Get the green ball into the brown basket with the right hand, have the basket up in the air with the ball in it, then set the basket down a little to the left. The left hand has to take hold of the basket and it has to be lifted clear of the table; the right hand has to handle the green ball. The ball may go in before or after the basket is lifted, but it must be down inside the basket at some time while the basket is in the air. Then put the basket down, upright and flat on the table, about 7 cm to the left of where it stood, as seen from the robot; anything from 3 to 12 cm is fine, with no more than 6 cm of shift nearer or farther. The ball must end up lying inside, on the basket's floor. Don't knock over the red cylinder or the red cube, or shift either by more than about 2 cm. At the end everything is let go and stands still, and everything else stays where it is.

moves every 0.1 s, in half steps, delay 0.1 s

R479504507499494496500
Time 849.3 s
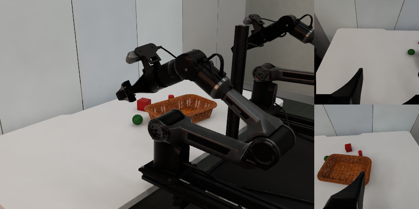C521 R584571594437556555568504574100 L483577477437548560566492575100

R460510515497486490500
R423518522496474483500
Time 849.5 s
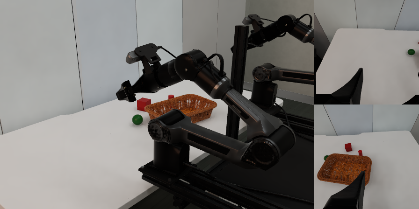C521 R581573595437560550564503577100 L483577477437548560566492575100

R394524528497466477500
R374532526498462473500
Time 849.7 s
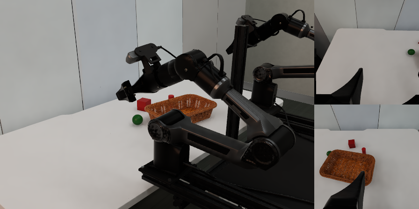C521 R575574597437564544559501581100 L483577477437548560566492575100

R363538517500456472500
R357538499498454473493
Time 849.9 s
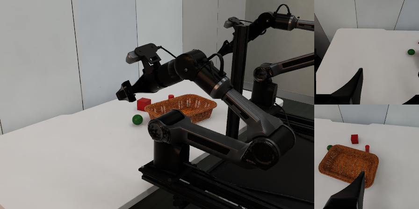C521 R564579599440572536549497587100 L483577477437548560566492575100

R355536490500454474493
R356540479501456476490
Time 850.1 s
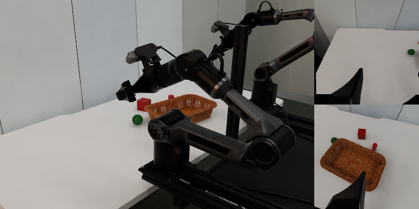C521 R553583598443578527537495593093 L483577477437548560566492575100

R361544472502456475493
R363548463501458473492
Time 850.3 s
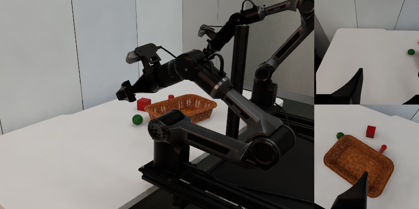C521 R541587596447583519525493597087 L483577477437548560566492575100

R367550455503458472494
R370550449503460472491
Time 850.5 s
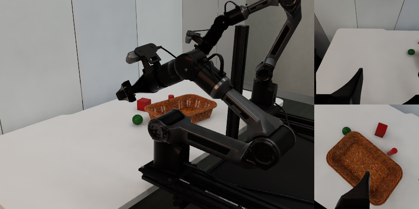C521 R530593592453588513512492599082 L483577477437548560566492575100

R375554445504462471494
R380558443504464468492
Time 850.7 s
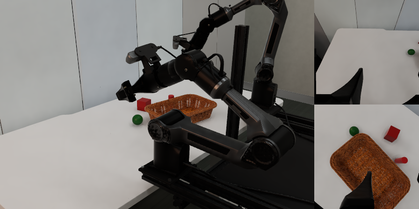C521 R519597588459591509501491600076 L483577477437548560566492575100

R383560443504466468494
R387562445506468466492
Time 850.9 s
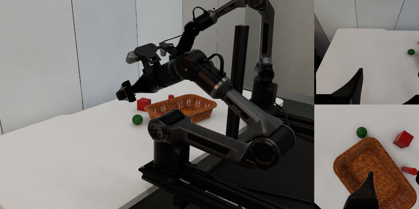C521 R508603583467594506491491599071 L483577477437548560566492575100

R389566447506470466495
R395568449506472466500
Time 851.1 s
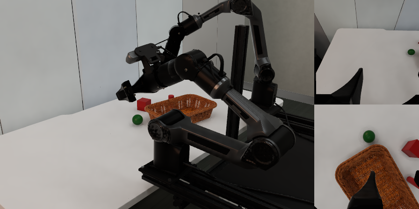C521 R498608578475597504482491598066 L483577477437548560566492575100

R402572454506474466500
R424568464504482476500
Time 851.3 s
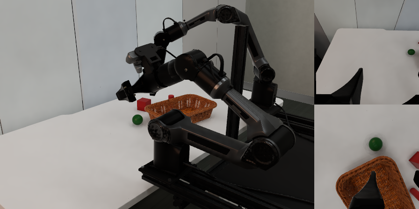C521 R488615574483599503474492596066 L483577477437548560566492575100

R441564473503486485500
R462556485504492492500
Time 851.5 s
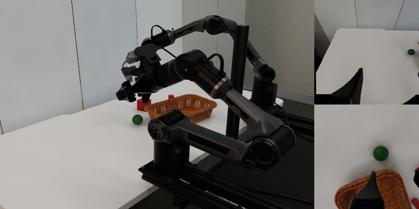C521 R483621571489599503470493595066 L483577477437548560566492575100

R474546490502494496500
R489526496
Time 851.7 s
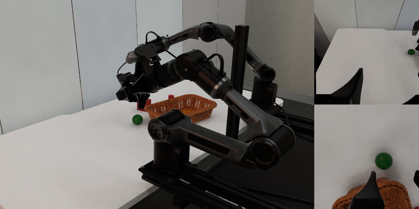C521 R481626570490599503469494595066 L483577477437548560566492575100

R494508499
R496496501
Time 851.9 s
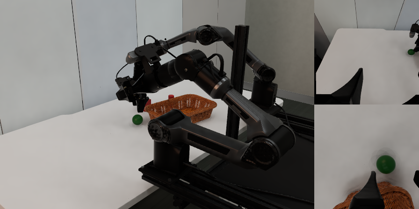C521 R480628570491600503469494595066 L483577477437548560566492575100

R496494501
R498496501
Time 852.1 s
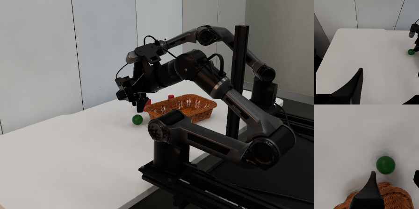C521 R480628570490599503468494595066 L483577477437548560566492575100

hold
hold
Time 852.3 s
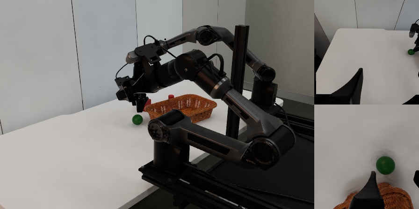C521 R480628570490599503468494595066 L483577477437548560566492575100

hold
hold
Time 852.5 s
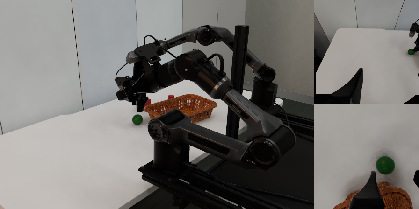C521 R480627570490599503468494594066 L483577477437548560566492575100

hold
hold
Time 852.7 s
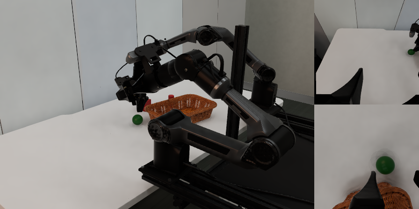C521 R480627570490599504468494594066 L483577477437548560566492575100

R500526500
R499546498
R502552499
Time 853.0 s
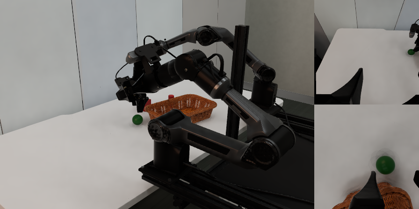C521 R480630570491600504467494594066 L483577477437548560566492575100

R500552500
R497546500
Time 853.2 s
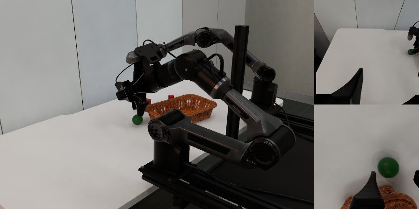C521 R481634570492600504467494594066 L483577477437548560566492575100

R497538500
R498534501
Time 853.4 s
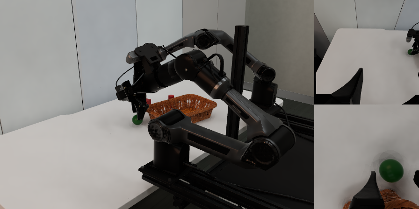C521 R480637570492600504467494594066 L483577477437548560566492575100

R498528501
R498522501500502500500
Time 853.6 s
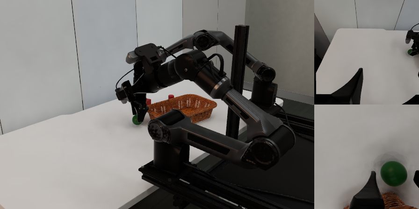C521 R480639570492600504467494594066 L483577477437548560566492575100

R498520501
R497518503
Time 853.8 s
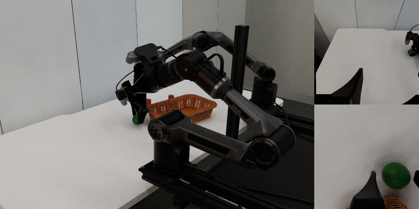C521 R481641570493600504467494594066 L483577477437548560566492575100

R494516502
R491514502
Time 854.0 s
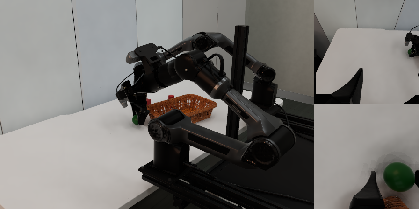C521 R481642570494600504467494594066 L483577477437548560566492575100

R490508503
R490504503
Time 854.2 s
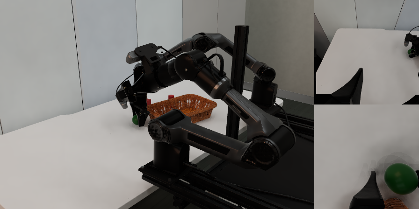C521 R481644570494600504467494594066 L483577477437548560566492575100

R491500502501502504465
R491498502501502504465
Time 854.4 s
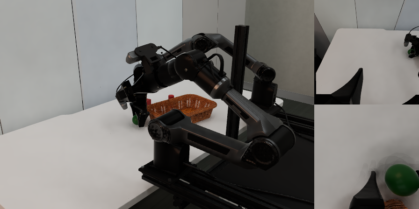C521 R481644570494600504467494594051 L483577477437548560566492575100

R491498502499502506479
R491498502498502504488
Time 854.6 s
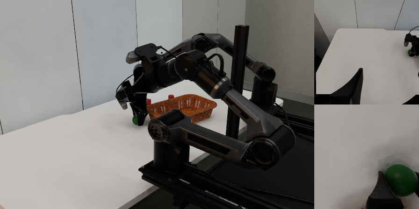C521 R481644570493600504466494594044 L483577477437548560566492575100

R494498502500502503488
R498500501498502501488
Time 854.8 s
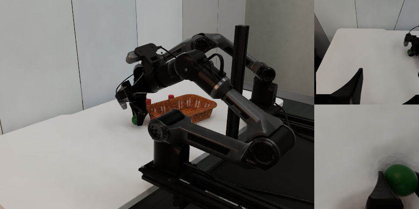C521 R480644570493600504466493594044 L483577477437548560566492575100

hold
hold
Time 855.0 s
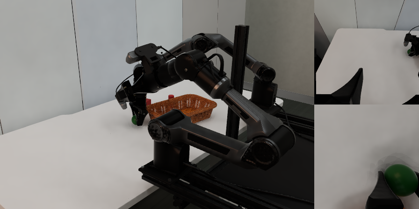C521 R480644570492600504466493594044 L483577477437548560566492575100

hold
hold
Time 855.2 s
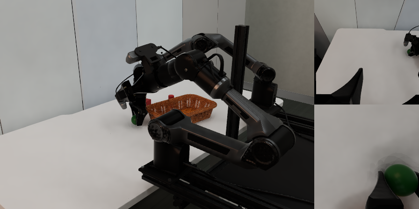C521 R480644570492600504466493594044 L483577477437548560566492575100

R500478500 L492504519499504493500
R500458500 L484510537497506487500
R500416503502494499490 L470520571495512475500
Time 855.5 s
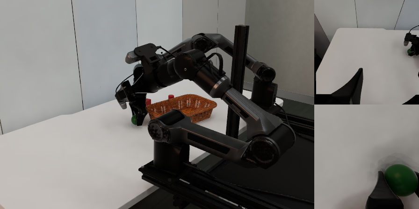C521 R480643570492600504466493594044 L481577478438551560566492575100

R498380504501490502490 L466526600496518467500
R519358513501484502490 L468534625495522460494
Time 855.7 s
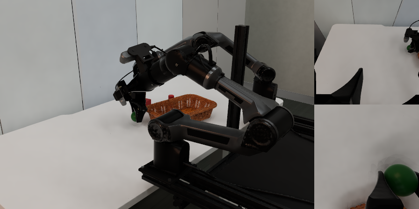C521 R479635570491600504465493594044 L479580485446558561568487572100

R539354519501480502490 L474540635494524458494
R584392532502480499490 L487544641493524457487
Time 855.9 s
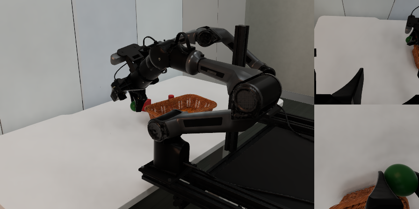C521 R480622571488599504461491592044 L477585495459567562572481567095

R620432541501484494490 L493544643490522456490
R642472546499486493490 L509548643487524456486
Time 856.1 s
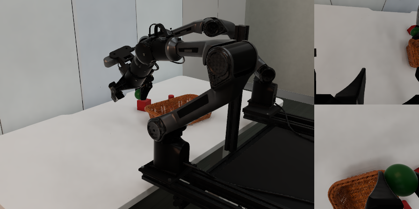C521 R490614575490599504456492590044 L476589507473574561572474564085

R640490547500486497490 L519554640483524454490
R638498547498488501490 L531560635480524454485
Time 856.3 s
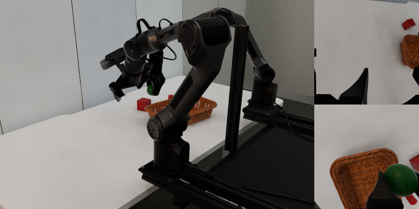C521 R505613580493600504453493588044 L477595521490582557572466560073

R636498546498490501490 L540566630480526454490
R631504542500494503490 L552570623481526451486
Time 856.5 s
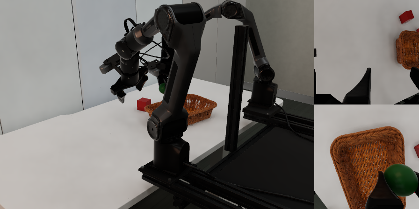C521 R517613584492600503451493587044 L479602531505585552571461558064

R627510541 L558572621484526449490
R600528534498496501490 L562572612485522447493
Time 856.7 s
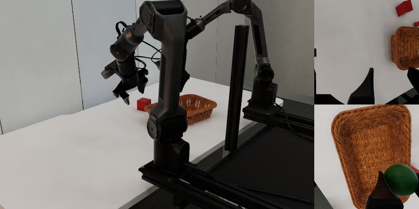C521 R525613587492600503451493587044 L482607539516586548570456556057

R578544529 L563572604486520449500
R544548516498494501490 L559564587489516462500
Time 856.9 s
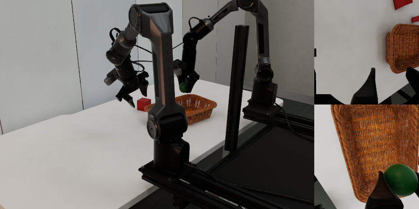C521 R533617590492600503450494586044 L485613548530585543566449556055

R522546508500494503490 L556558571493514472500
R507530502500494503490 L546546550496512485500
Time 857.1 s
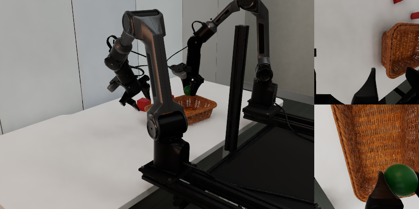C521 R535620591491600503449493586044 L489619554538584540563445555055

R504518499 L538538536496512493500
R506510498 L527520520499508496500
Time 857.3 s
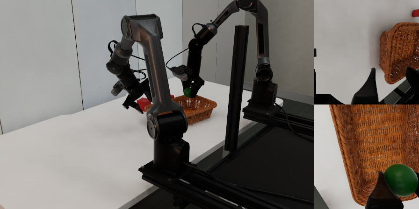C521 R535621591490599503448492585044 L491623557540583538563445554055

R507508496 L519508510500506497500
R507508496 L512500505
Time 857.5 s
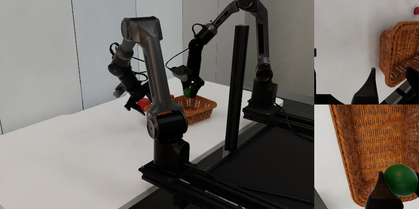C521 R534621591489599503448492585044 L492624558541583537564445554055

R507508496 L511498507
R506506498 L511500504
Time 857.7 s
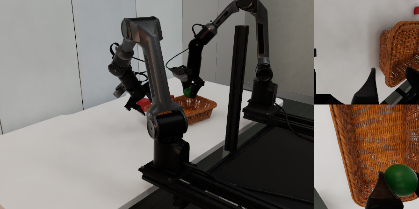C521 R535622591490599503448492585044 L492624558541583537564445553055

R504504499 L511500504
L510500502
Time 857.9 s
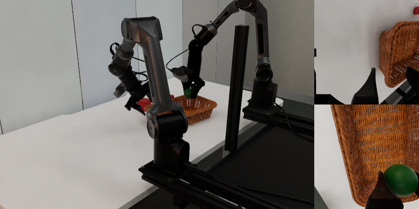C521 R535622591491600502447493585044 L493624558541583537564445553055

L507500502
L506498501
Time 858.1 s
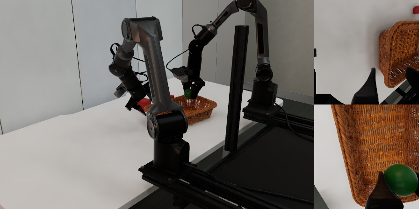C521 R535622591491600502447493585044 L493624559542583537564444553055

hold
hold
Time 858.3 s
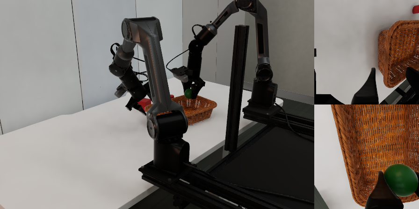C521 R535622591491600502447493585044 L494624559542583537564444552055

hold
hold
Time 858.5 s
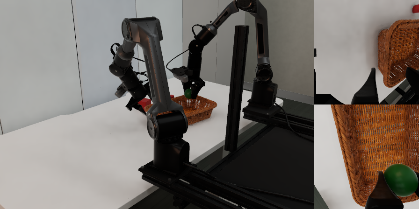C521 R535622591491600502447493585044 L494624559542583537564444552055

hold
R499520498 L513520510
R497540500 L529542520
R494562499 L536558528
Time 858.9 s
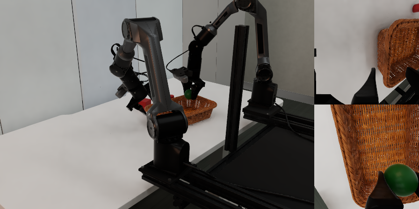C521 R535625590491600502447494585044 L497626559544582535564443552055

R491574502 L533562530501500502500
R490570503 L519550526
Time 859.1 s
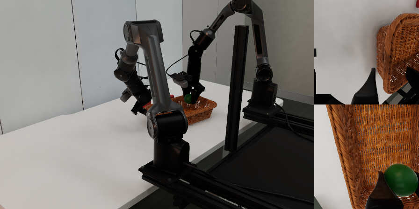C521 R535633590492600502447494585044 L501633562544583535564444552055

R490560503 L511536522
R493542504 L501518514
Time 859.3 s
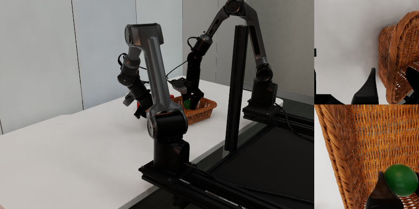C521 R534638590491600501447494585044 L502636563544582535564443552055

R495532504 L498508510
R497516503 L494504505
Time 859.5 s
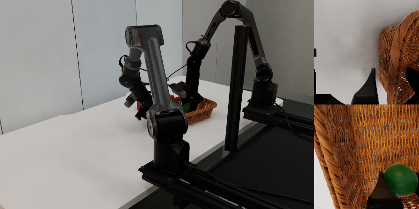C521 R534640590491600501448494585044 L502636563544582535564443552055

R500506503 L494502505
R500502503500500500521 L495502504503498503460
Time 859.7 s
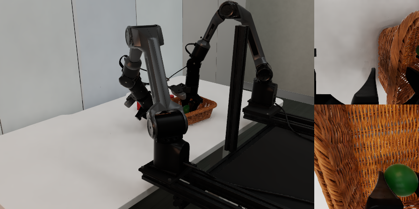C521 R534641590491600502448494585047 L502636564544582536564443552048

R500500503500500500521 L494502502503498503460
R500500503500500500513 L496502501501500502461
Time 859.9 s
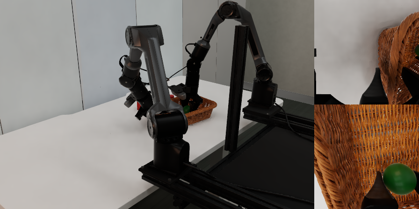C521 R534641590491600502448494585062 L502636564543582537564443552021

L499502498498500501480
L499502498498500501487
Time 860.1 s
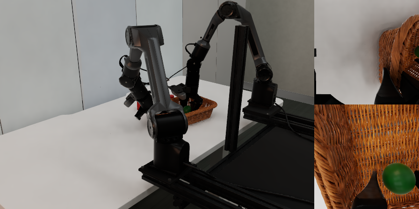C521 R534641591491600502448494585063 L502636564543582537564443552014

L499502498499500498487
L500502497500500500487
R502468499
R502438499503500500500
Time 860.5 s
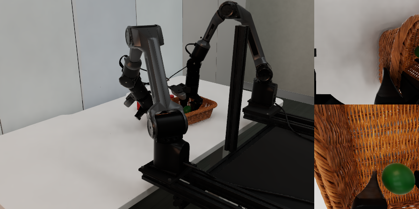C521 R534640591490600502448494585063 L502636564543582537564443552014

R507400499504500505500 L497486497
R512378498503502510500 L497470497
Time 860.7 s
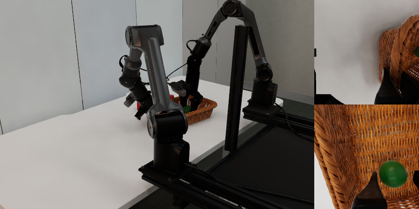C521 R534633591489599502448492585063 L502636564543582537564443552014

R520368499506502516500 L494446489
R534370498504504517500 L490424485
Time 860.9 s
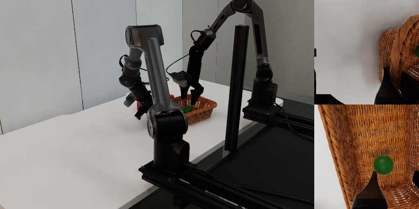C521 R534622592483598505449487585063 L501635564542583536565445552014

R557382500504508517500 L486416480
R572392503503510516500 L482414478
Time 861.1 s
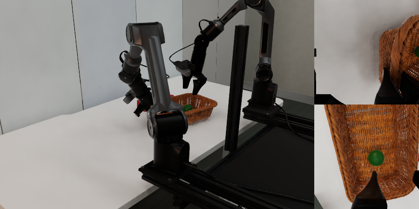C521 R537611592477597507451483585063 L500630562542584535566445551014

R579414505501514514500 L486436486
R579430508502514512500 L494458492
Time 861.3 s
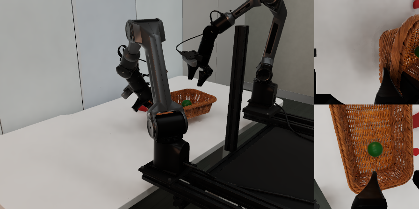C521 R543603593473596509455479587063 L498625561542584535566445551014

R554460502501510507500 L499474498
R530482499 L503476500
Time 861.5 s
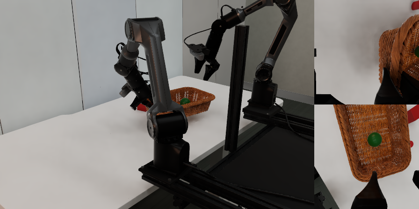C521 R549598593470595511459477588063 L498625560542584535565445552014

R512496495 L503476500
R507498496 L501476502
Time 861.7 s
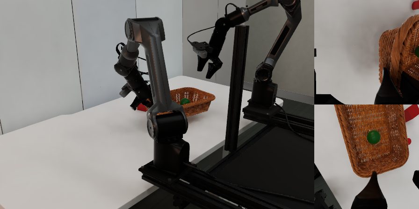C521 R549598593470595511459477588063 L498624560542584535565445552014

R505498496 L503480503
R505498496 L503486503
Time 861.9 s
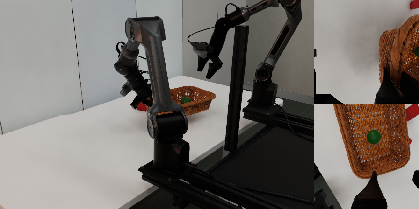C521 R549598593470595511459477588063 L498623560543583535566444551014

R505498496 L500492503
R503498497 L500496503
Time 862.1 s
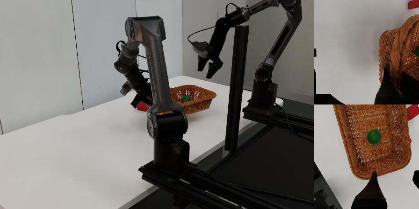C521 R550598593470595511459477588063 L499622560543583536566444551014

hold
hold
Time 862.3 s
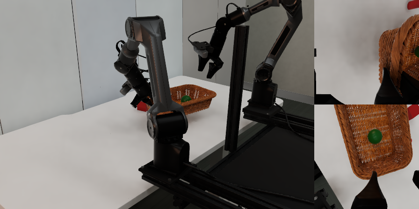C521 R550598593470595510459478589063 L499622560543583536565444551014

hold
hold
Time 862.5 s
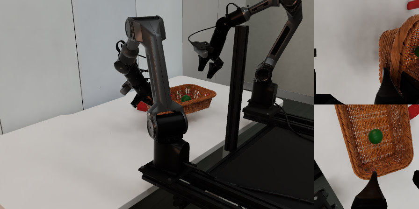C521 R550598593470595510459478589063 L498622560543583536565444551014

hold
L489502486
L477502472
L464516457
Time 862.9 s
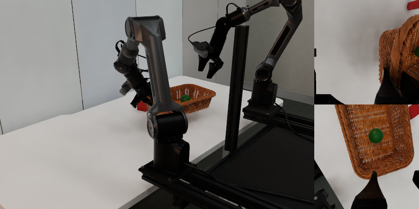C521 R550598593470595510459478589063 L497622559543583537564444552014

L460530448
L469550456
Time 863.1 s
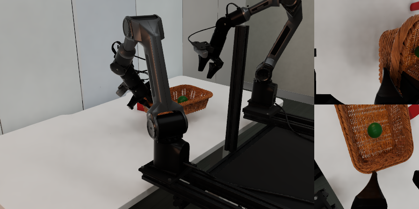C521 R550598593470595510459478589063 L494623554543582537563443553014

L479564468
L487568485
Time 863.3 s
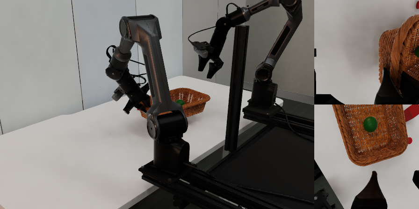C521 R550598593470595510459478589063 L491628551543582538564443552014

L497572490
L501560492
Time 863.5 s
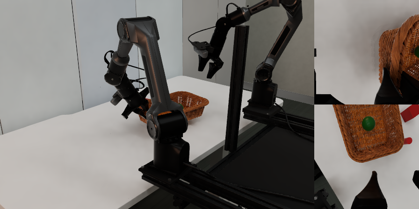C521 R550598593470595510459478589063 L490631551543582538564443552014

L502550493
L502534493
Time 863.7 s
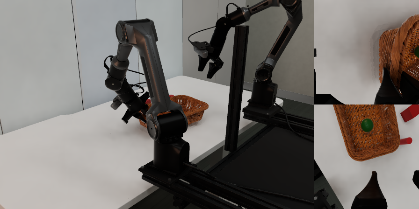C521 R550598593470595510459478589063 L490634551543582538564443551014

L502524493
L504518492496502501533
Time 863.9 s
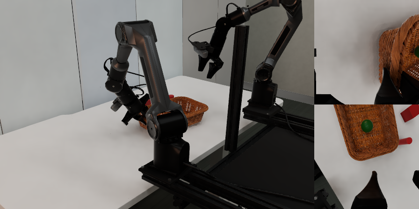C521 R550598593470595510459478589063 L490635551543582538564443551014

L504518492494502499533
L504518492494502499524
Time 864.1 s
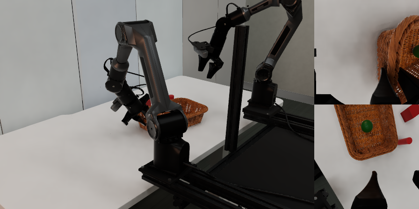C521 R550598593470595510459478589063 L490635551543582538564443551041

L504518492494504499505
L504516492
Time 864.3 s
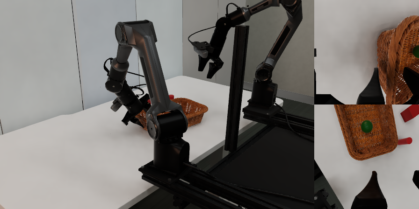C521 R550598593470595510459478589063 L490636551543582538564443552046

L504514492
L502508493
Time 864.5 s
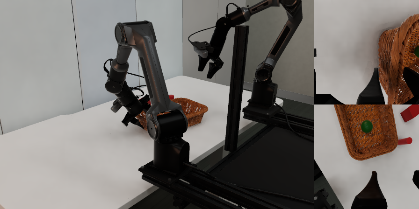C521 R550598593470595510459478589063 L490637551543582537564443552046

L490480485
L477452475
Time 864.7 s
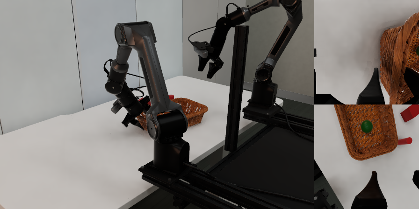C521 R550598593470595510459478589063 L491637550544583536564444552046

L467418460
L461394447
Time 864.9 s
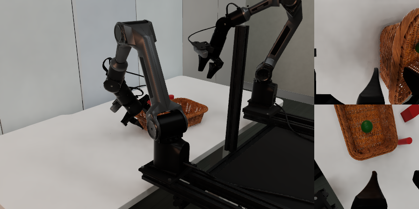C521 R550598593470595510459478589063 L488632547544582535564443551046

L474396441
L490408441
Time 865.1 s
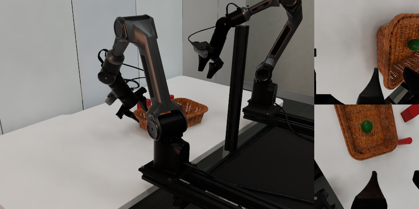C521 R550598593470595510459478589063 L485622543544582536564443551046

L500444459
L502472477
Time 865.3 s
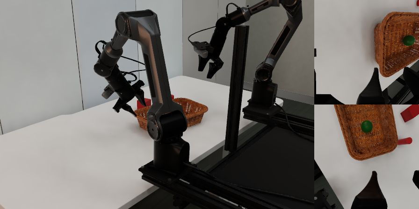C521 R550598593470595510459478589063 L484616540544582536564443551046

L501490489
L499494493
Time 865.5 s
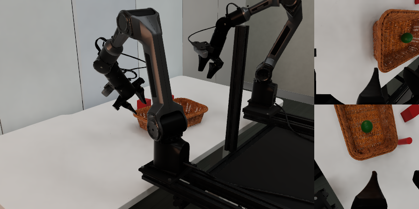C521 R550598593470595510459478589063 L485616539544582536564443552046

L499494496
L499494496
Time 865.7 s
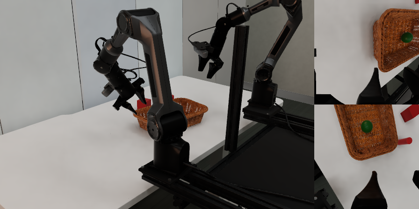C521 R550598593470595510459478589063 L485616539544582536564443552046

L500496497
hold
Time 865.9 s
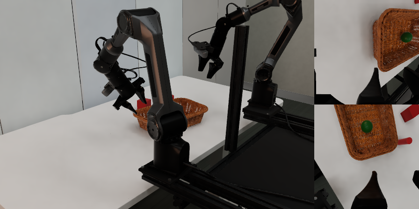C521 R550598593470595510459478589063 L485615539544582536564443551046

hold
hold
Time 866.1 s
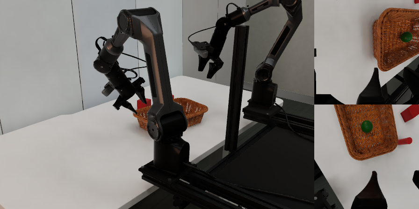C521 R550598593470595510459478589063 L485615539544582536564443552046

hold
hold
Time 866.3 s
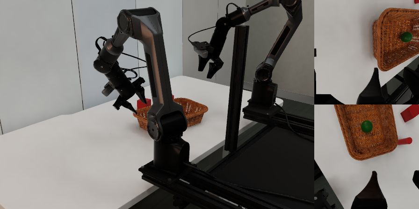C521 R550598593470595510459478589063 L485615539544582536564443552046

hold
hold
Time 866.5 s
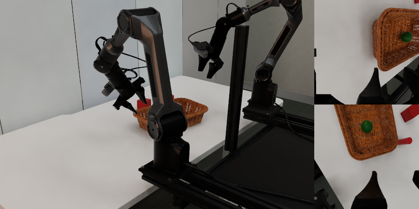C521 R550598593470595510459478589063 L485615539544582536564443552046

hold
hold
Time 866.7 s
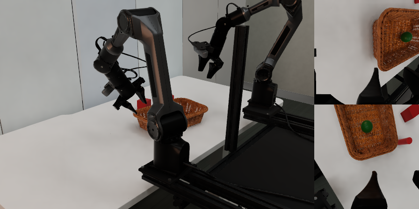C521 R550598593470595510459478589063 L485615539544582536564443552046

hold
hold
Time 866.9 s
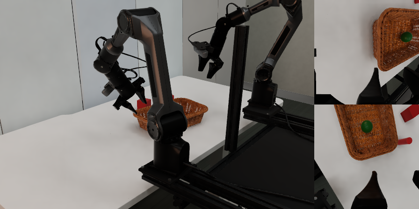C521 R550598593470595510459478589063 L485615539544582536564443552046

hold
hold
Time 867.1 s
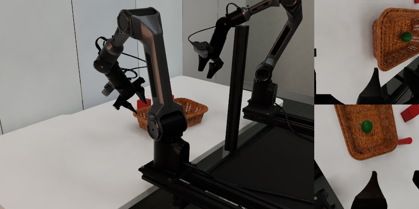C521 R550598593470595510459478589063 L485615539544582536564443552046

done
